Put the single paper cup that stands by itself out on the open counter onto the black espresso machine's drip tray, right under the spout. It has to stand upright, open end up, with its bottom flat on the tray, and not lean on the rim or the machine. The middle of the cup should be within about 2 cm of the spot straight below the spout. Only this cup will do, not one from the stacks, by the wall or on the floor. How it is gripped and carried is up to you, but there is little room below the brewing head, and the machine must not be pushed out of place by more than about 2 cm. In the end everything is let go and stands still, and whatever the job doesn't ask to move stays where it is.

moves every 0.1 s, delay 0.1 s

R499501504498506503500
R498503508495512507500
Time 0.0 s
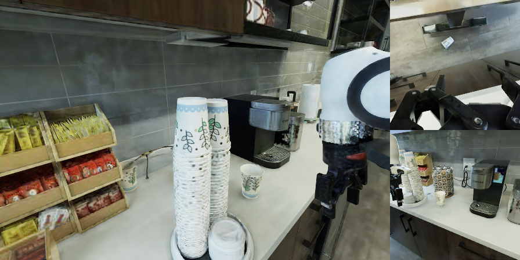C519 R582582334507599484408500460088e637483245

R497505514492523512500
R496507521489530516500
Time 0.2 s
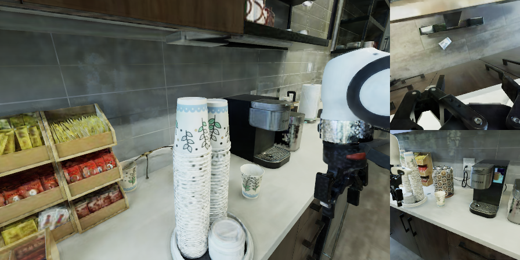C519 R582582334501598482406495466088e637483246

R495508527487536518500
R494507531486538519500
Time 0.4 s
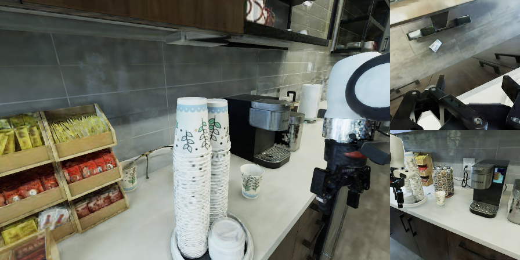C519 R581584337489597477403484483088e637483248

R493507533485539519500
R493506533485540519500
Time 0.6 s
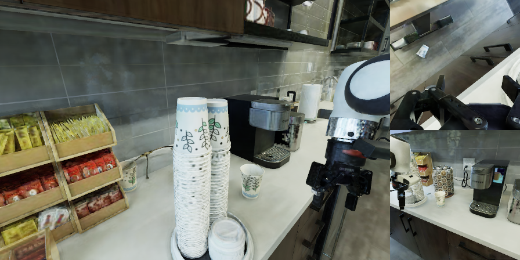C519 R581585340473593473404473503088e636482252

R493506533484540519500
R494506533484540519500
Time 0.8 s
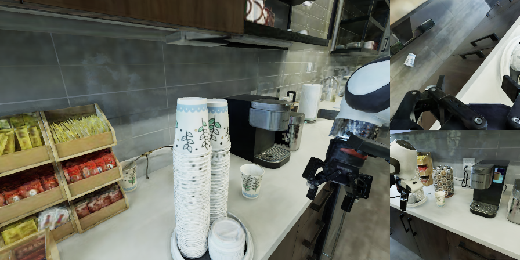C519 R579586344458587473410464524088e635482255

R495506532484540519500
R496508531484540519500
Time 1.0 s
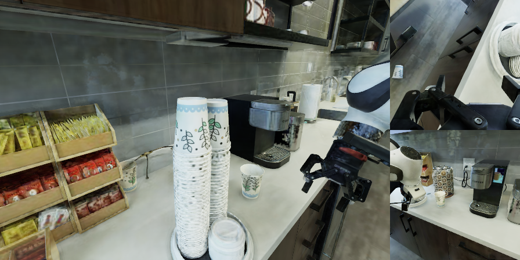C519 R578587349444580476421458544088e635481259

R496509530484540519500
R497509529484540519500
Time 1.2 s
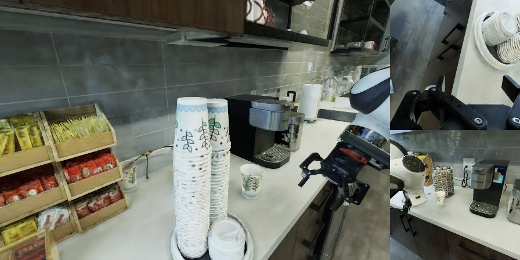C519 R577588354432571483436454561088e635481262

R498509528484540519500
R499508527484540520500
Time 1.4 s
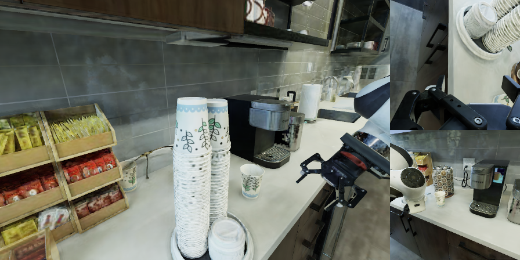C519 R576589358423563492454453576088e634481264

R499508527484540520500
R500508527484540520500
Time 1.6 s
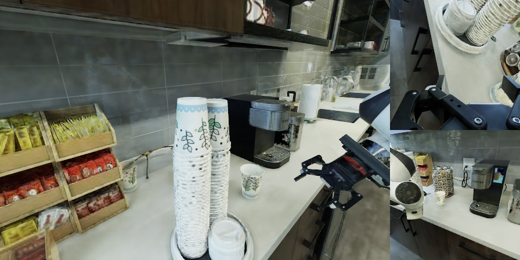C519 R575591363415552508482456588088e634481266

R500508527483539520500
R500508527483539520500
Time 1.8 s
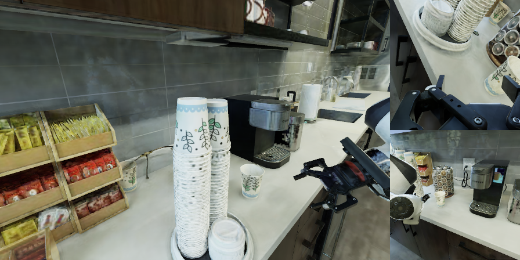C519 R575591366413545518499461592088e634481267

R500509527483538520500
R500509527483538520500
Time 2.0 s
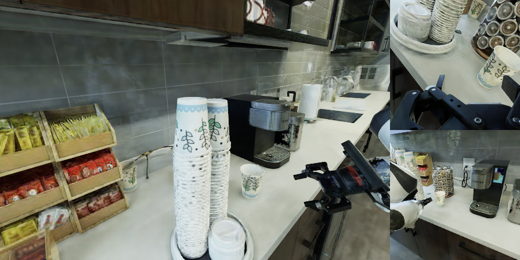C519 R575592370413537533521469593088e633481268

R500510526484537520500
R501510525484536519500
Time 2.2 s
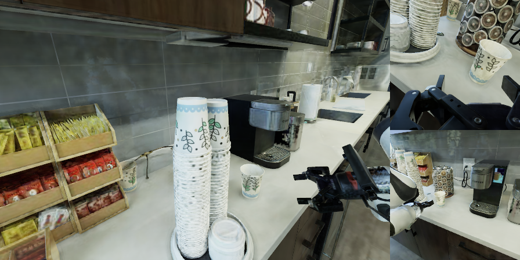C519 R574593375417531547542480588088e632482270

R500510521487531516500
R500509517489526513500
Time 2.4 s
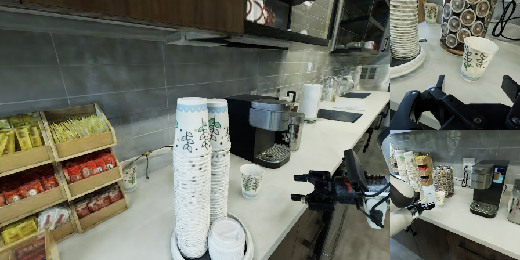C519 R574594378424527559559491580088e631482271

R500506511492516508500
R501504506495509504500
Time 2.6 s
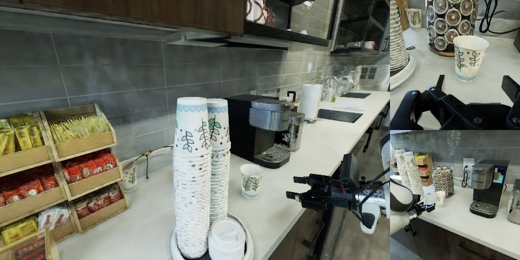C519 R574595380429525566567498574088e630482272

R502502504497504501500
R502500503498503501500
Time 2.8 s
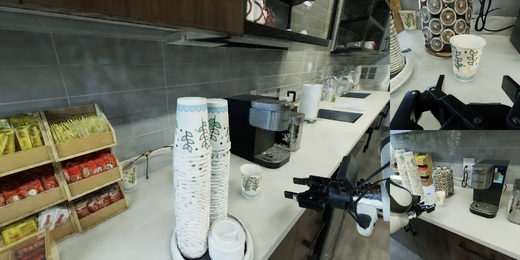C519 R574596381430526567569499573088e629482273

R501500502
R501500502
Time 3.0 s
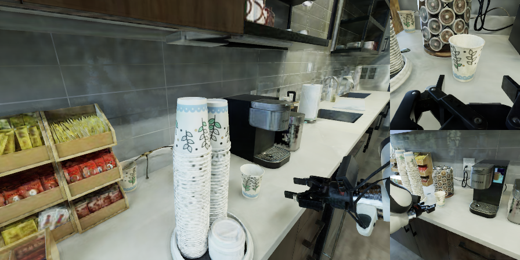C519 R574596381430526567569499572088e629482273

hold
hold
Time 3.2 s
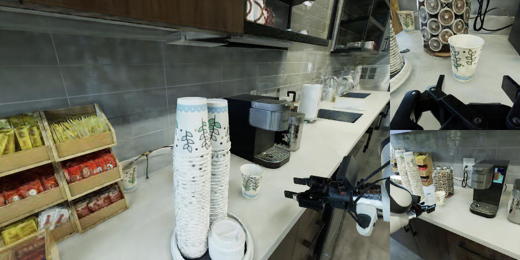C519 R574596381430525567569499572088e629482273

R491504510
R482508519
R472512528
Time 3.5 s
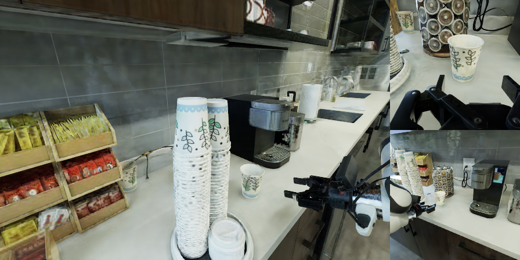C519 R573596382431525568570500571088e628482274

R465517536
R471517532
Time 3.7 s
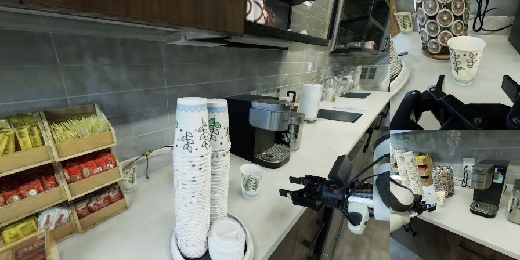C519 R569597385431525568570500571088e625483277

R470519534
R469518536
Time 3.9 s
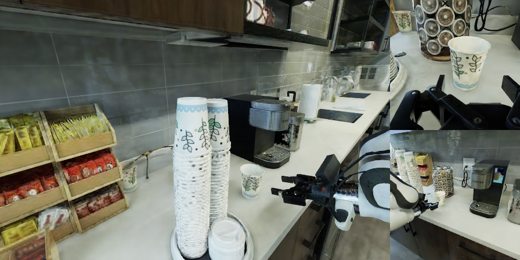C519 R565599389431526568570500571088e621484282

R475514531
R474513531
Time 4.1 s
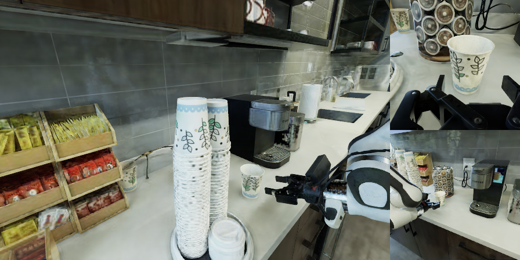C519 R561601393431526568570500571088e618485286

R476513529
R477511528
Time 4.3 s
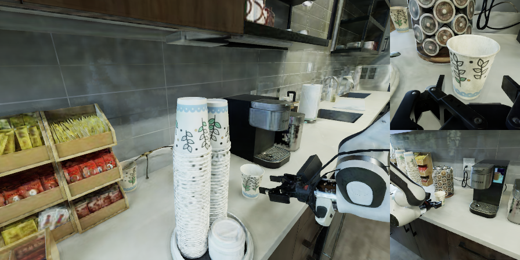C519 R558603396431527567570499572088e614487289

R480509524
R483508521
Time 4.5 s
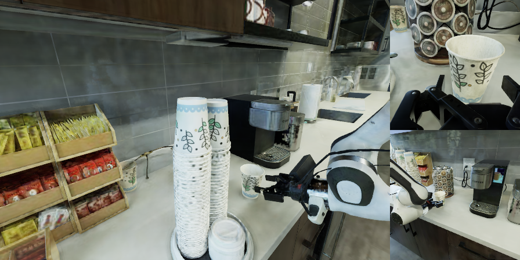C519 R555604399431527567570499572088e612489292

R485506519
R487505517
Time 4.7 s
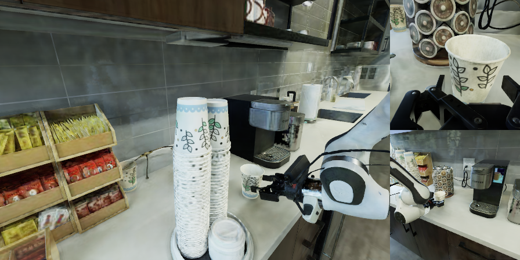C519 R553605401431527567570499572088e610490294

R489504516
R490504515
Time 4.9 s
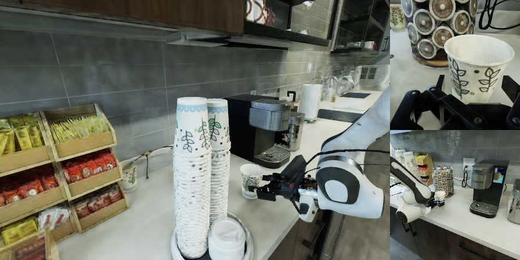C519 R552606402431526567570499572088e609491295

R490503514
R490503513
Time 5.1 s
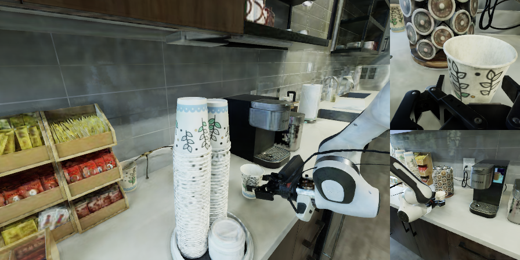C519 R550606404431526567570499572088e608492297

R491503512
R493502510
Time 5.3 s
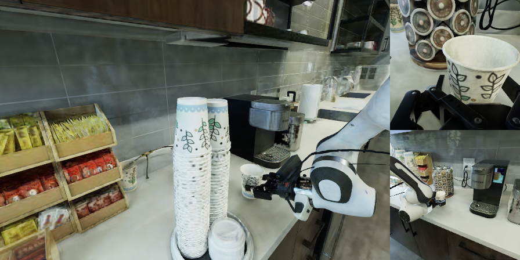C519 R549607404431526567570499572088e607492297

R496502508
R497501507
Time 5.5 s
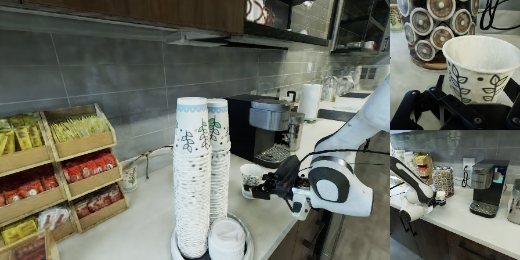C519 R549607405431526567569499572088e607492298

R498500506
R498500506
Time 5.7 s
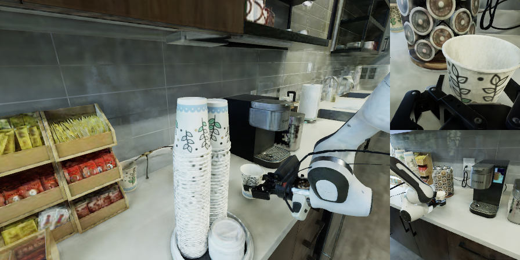C519 R549607405431526567569499572088e607493298

R498500506
R498500506
R498500506
R498500506499501501460
R498500505499501501460
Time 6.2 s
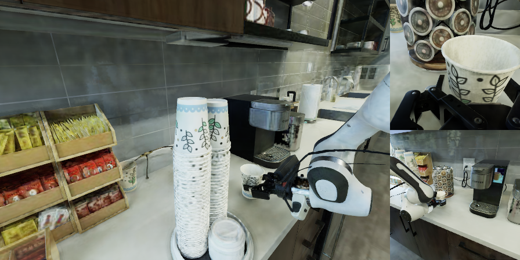C519 R549607405431526567570500572085e607493298

R499501503499500500460
R499501502499500500460
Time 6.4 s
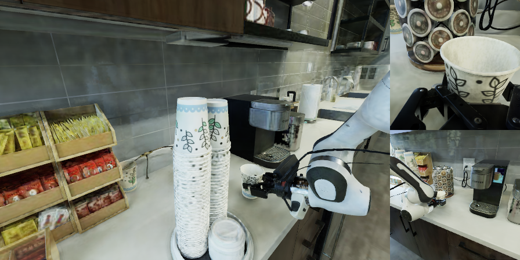C519 R548607406431526568570500572075e606493298

R500501502499500500460
R500501501499500500460
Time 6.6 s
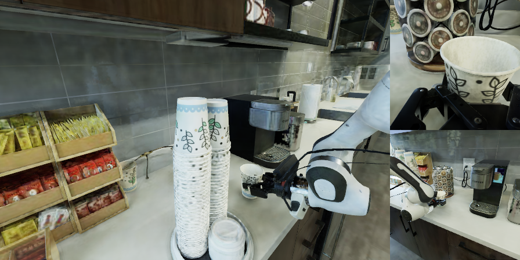C519 R548607406431526568570500571075e606493298

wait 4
R502491502
R503482503
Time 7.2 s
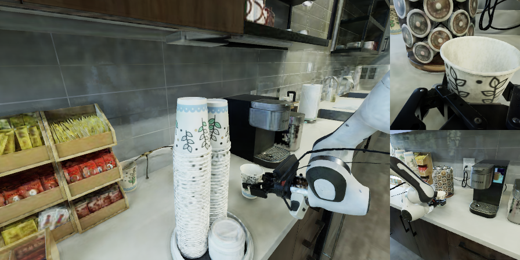C519 R548607406431526568570501571075e606493298

R513467509
R522453513
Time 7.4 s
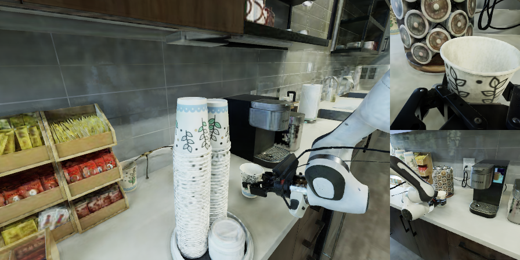C519 R549606408431527568570501571075e607492298

R541453523501501500490
R557459530
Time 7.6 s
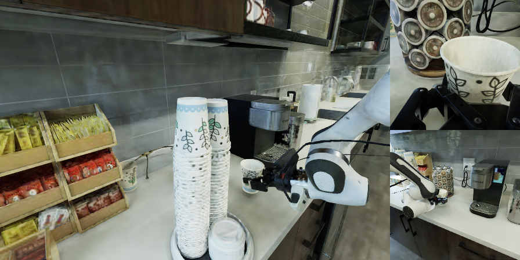C519 R552600411431527567570501571075e610491296

R567473535501503500490
R569485537
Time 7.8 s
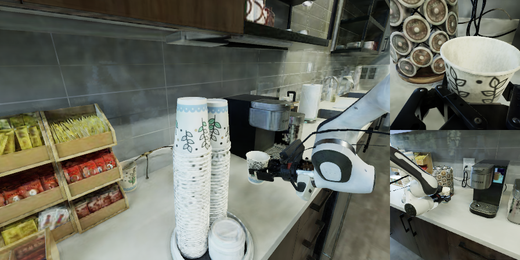C519 R562595417433527569572500570075e613490296

R566491538501502501490
R563494539
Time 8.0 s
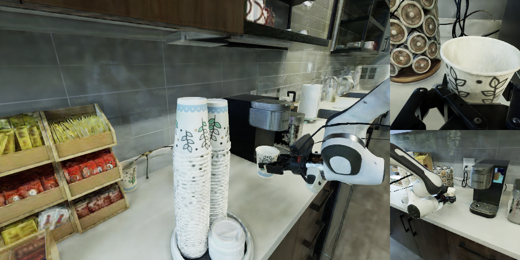C519 R573593422435527571573500568075e615490297

R561498541501501501490
R561500543
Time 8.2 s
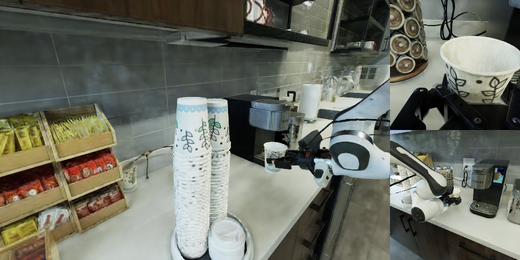C519 R583592428436527572575500567075e617491300

R556500541
R551500539500499501490
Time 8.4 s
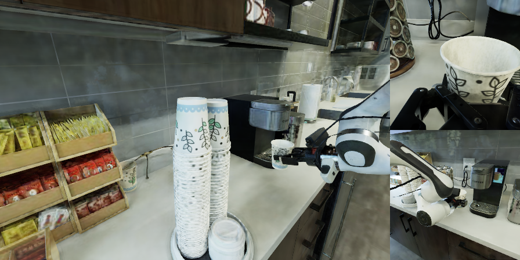C519 R593592434437527573575500566075e618493303

R540500532
R530500525500499501490
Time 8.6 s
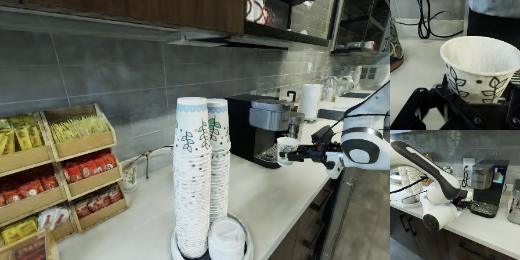C519 R601592440438527573576500565075e619495307

R516500515
R506500507
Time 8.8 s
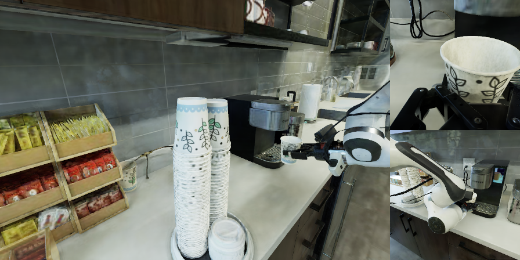C519 R605592443439527574577500564075e619497309

R500499502501497501490
R499497500501497501490
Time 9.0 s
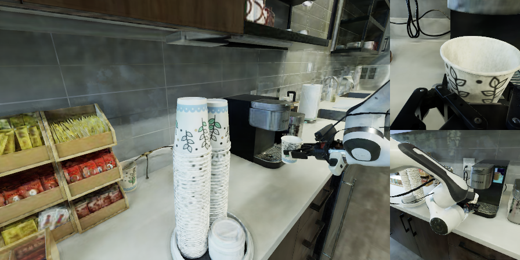C519 R605593444439528574577500564075e619498310

R499496499501497501490
R500496499501497501490
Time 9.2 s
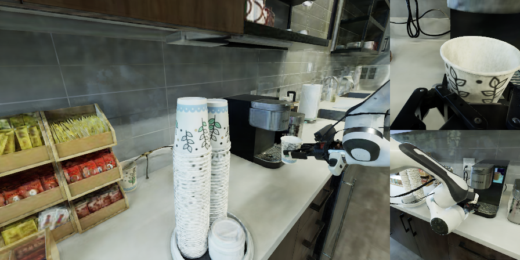C519 R605592444438527574577500564075e619498310

R500496498501497502490
R500497498501497502490
R500497498501497501490
R500497498501497501490
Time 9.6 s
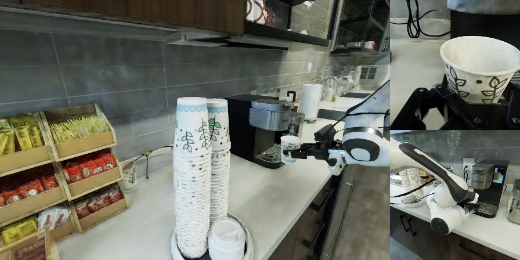C519 R605593444438527574577500564075e619498310

R501496498501497501490
R501496498501497501490
R494497512501497501490
R488498525501497501490
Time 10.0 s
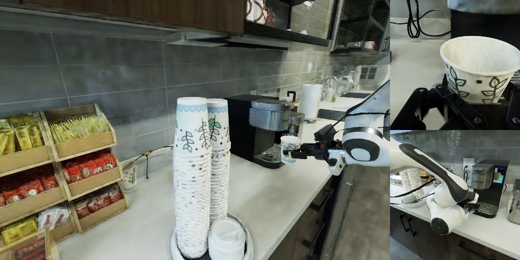C519 R605592444438527574577500564075e619498311

R482500537
R478503543
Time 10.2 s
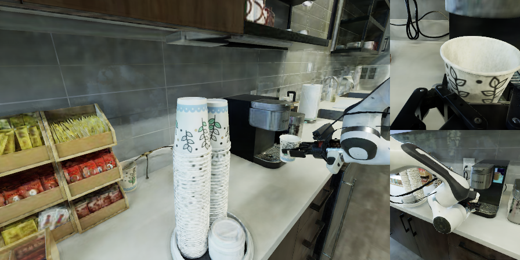C519 R603591448437526573576500565075e618500313

R480505539
R483507537
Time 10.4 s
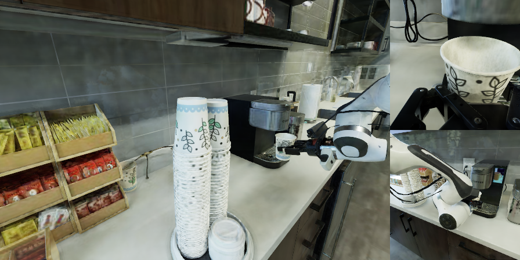C519 R599592454436526573575500566075e617503316

R487507533
R489506529
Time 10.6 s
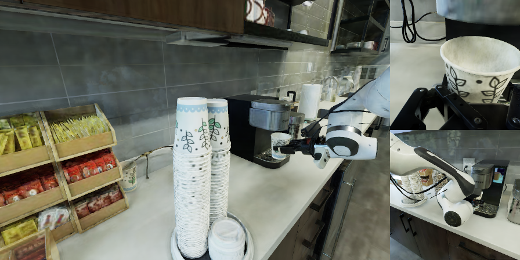C519 R597593458436527572575500566075e615506319

R491504525
R493503521
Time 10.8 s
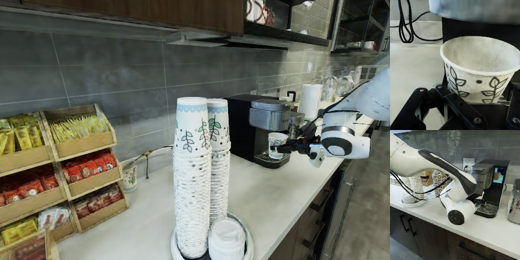C519 R596594461436527572575500566075e615509321

R496503516
R498504512
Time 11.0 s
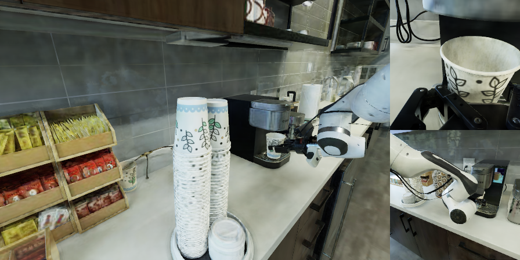C519 R595596464436527572575500566075e614511323

R499506508
R500507507
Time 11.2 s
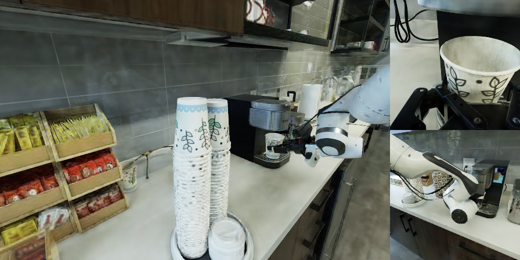C519 R594597464436527572575500566075e614512324

R500507506
R500507505
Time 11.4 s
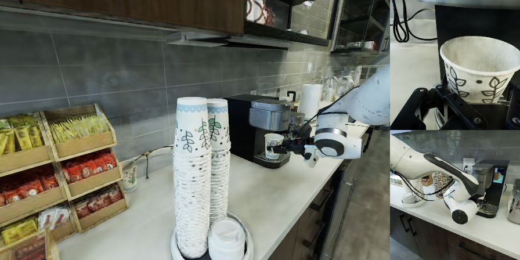C519 R594597465436527572575500566075e613512324

R500507503
R500507503
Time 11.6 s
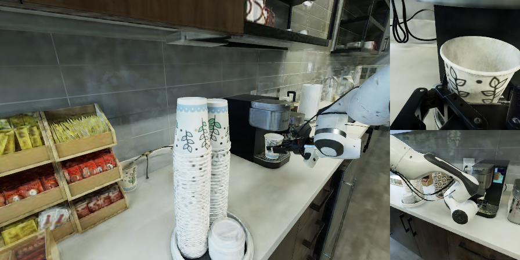C519 R594597465436526572575501566075e613512324

R500507502
R500507502
R501507502
R501507502
R501507502
R501507502
R500507501501500500514
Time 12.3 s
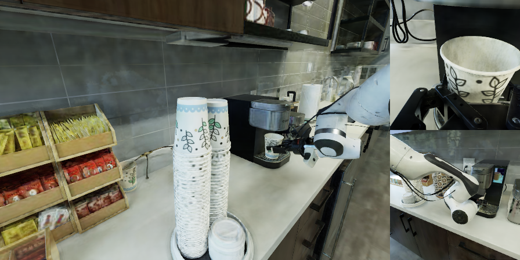C519 R594597465436526572575501566075e613513324

R500507500500500500513
R500507499500500500513
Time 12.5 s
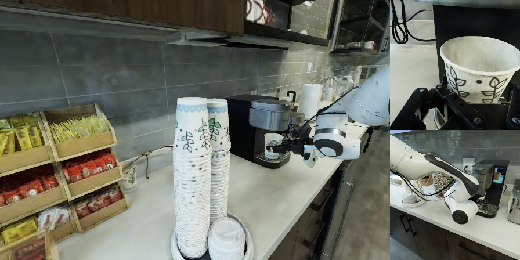C519 R594597465436526573575501566081e613513325

R500504500501500500506
R505496493
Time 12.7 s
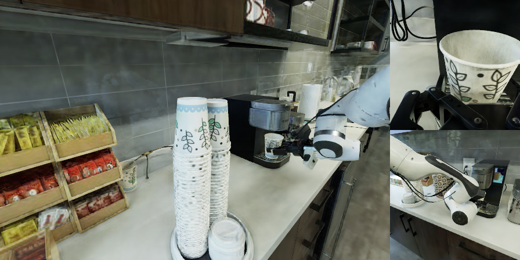C519 R594600465436527572575502566088e613514325

R509490485
R521486471
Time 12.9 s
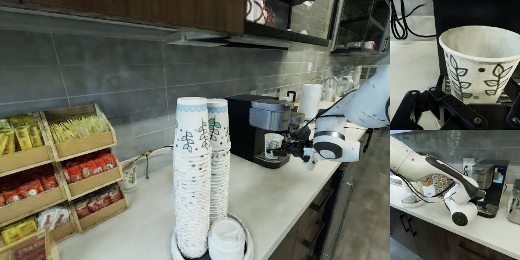C519 R595601465437528573576502565087e614514325

R531483456
R538473444503498500500
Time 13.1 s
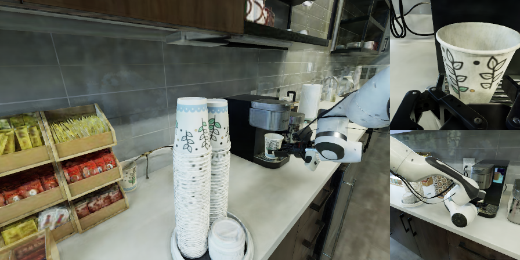C519 R598601463438528573577502564087e615512324

R542465437503498500500
R536462439503497500500
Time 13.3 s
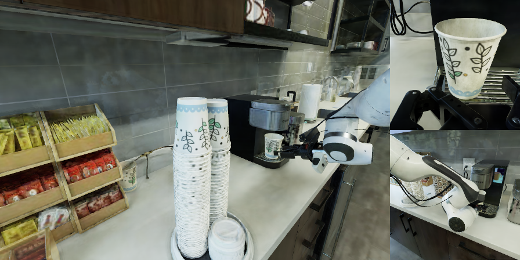C519 R605600457438528573577502564087e617508321

R528463443503497501500
R513471456503497501500
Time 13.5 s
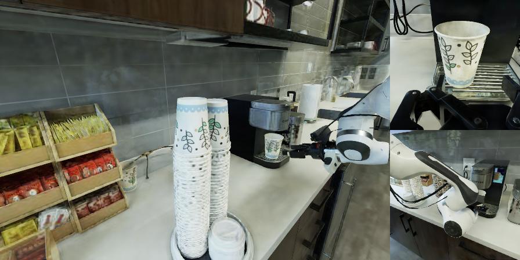C519 R612595450439528574577501564087e621502316

R503479467503497501500
R496486475503496501500
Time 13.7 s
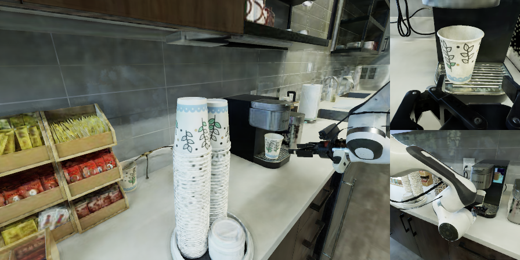C519 R613593448439528574577502563087e622500314

R495490480502496500500
R495491483502496500500
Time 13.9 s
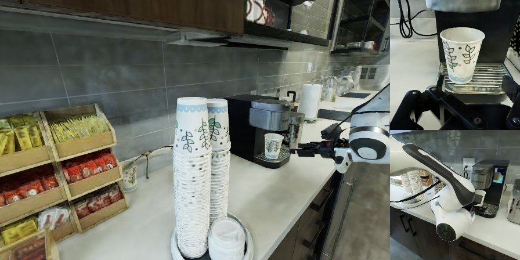C519 R613593447438528574577502564087e622500313

R496491485502497500500
R496490485503497500500
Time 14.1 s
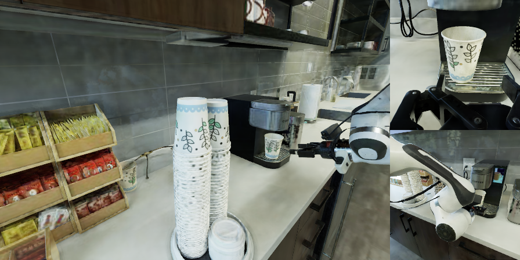C519 R613593447438528574577502564087e622500313

R496490485503497500500
R496489485503497500500
R496489486503497500500
R496489486503497500500
R496489486503497500500
R496489486503497500500
R496489486503497500500
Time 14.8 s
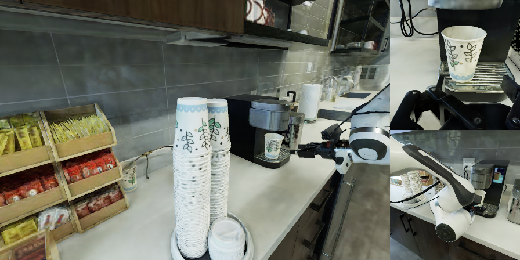C519 R613593446438527573577501564087e622499313

R497490487502498500500
R499492490
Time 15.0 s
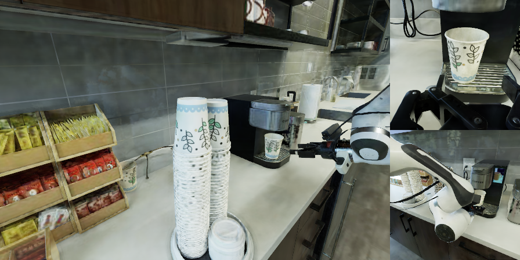C519 R612592445437527573576500565087e622498312

R500495493
R500498496
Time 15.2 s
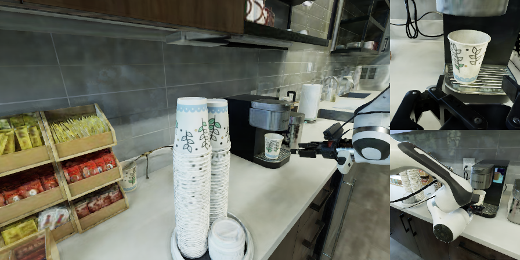C519 R612590443437526573576500565087e622498310

R500500498
hold
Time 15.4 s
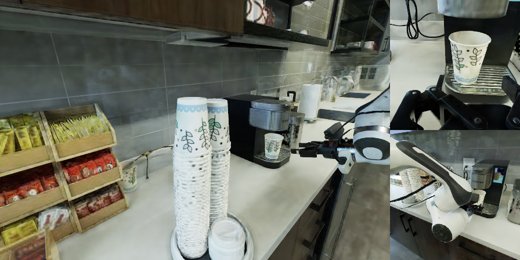C519 R612590443437526573576500565087e623497310

hold
hold
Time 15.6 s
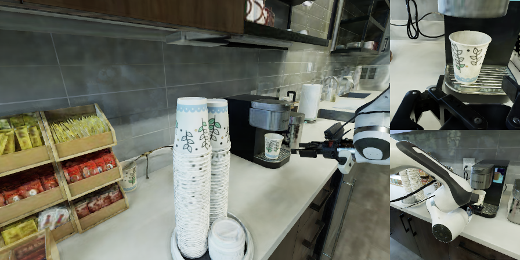C519 R612590443437526573576500566087e622497310

hold
hold
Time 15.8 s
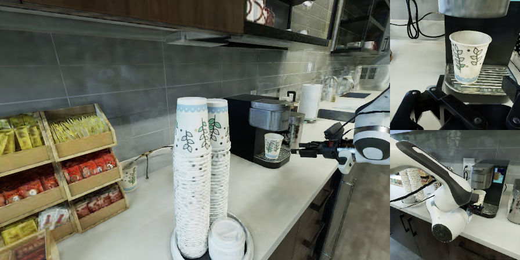C519 R612590443437526573575500566087e622497310

hold
hold
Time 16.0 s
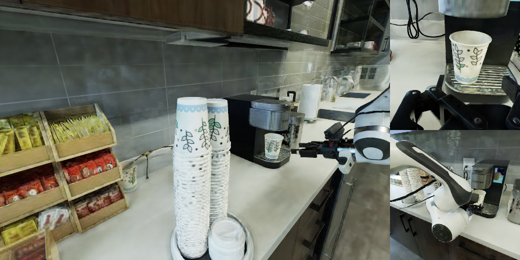C519 R612590443437526573575500566087e622497310

hold
hold
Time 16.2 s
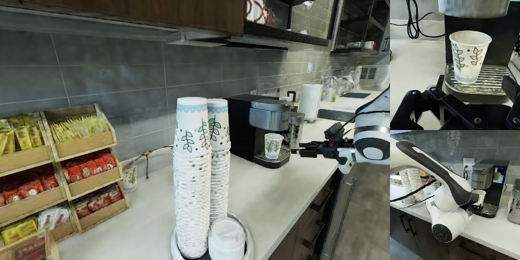C519 R612590443437526573575500566087e622497310

hold
hold
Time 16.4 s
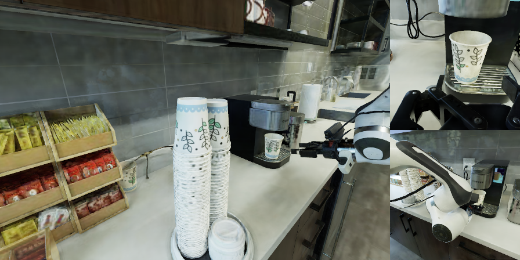C519 R612590443437526573575500566087e622497310

hold
hold
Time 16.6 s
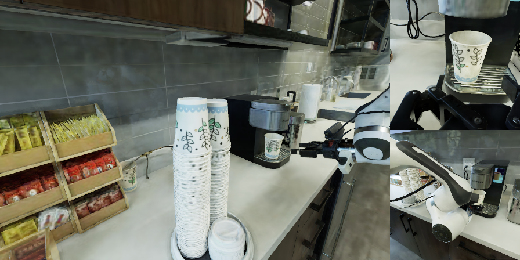C519 R612590443437526573575500566087e622497310

done
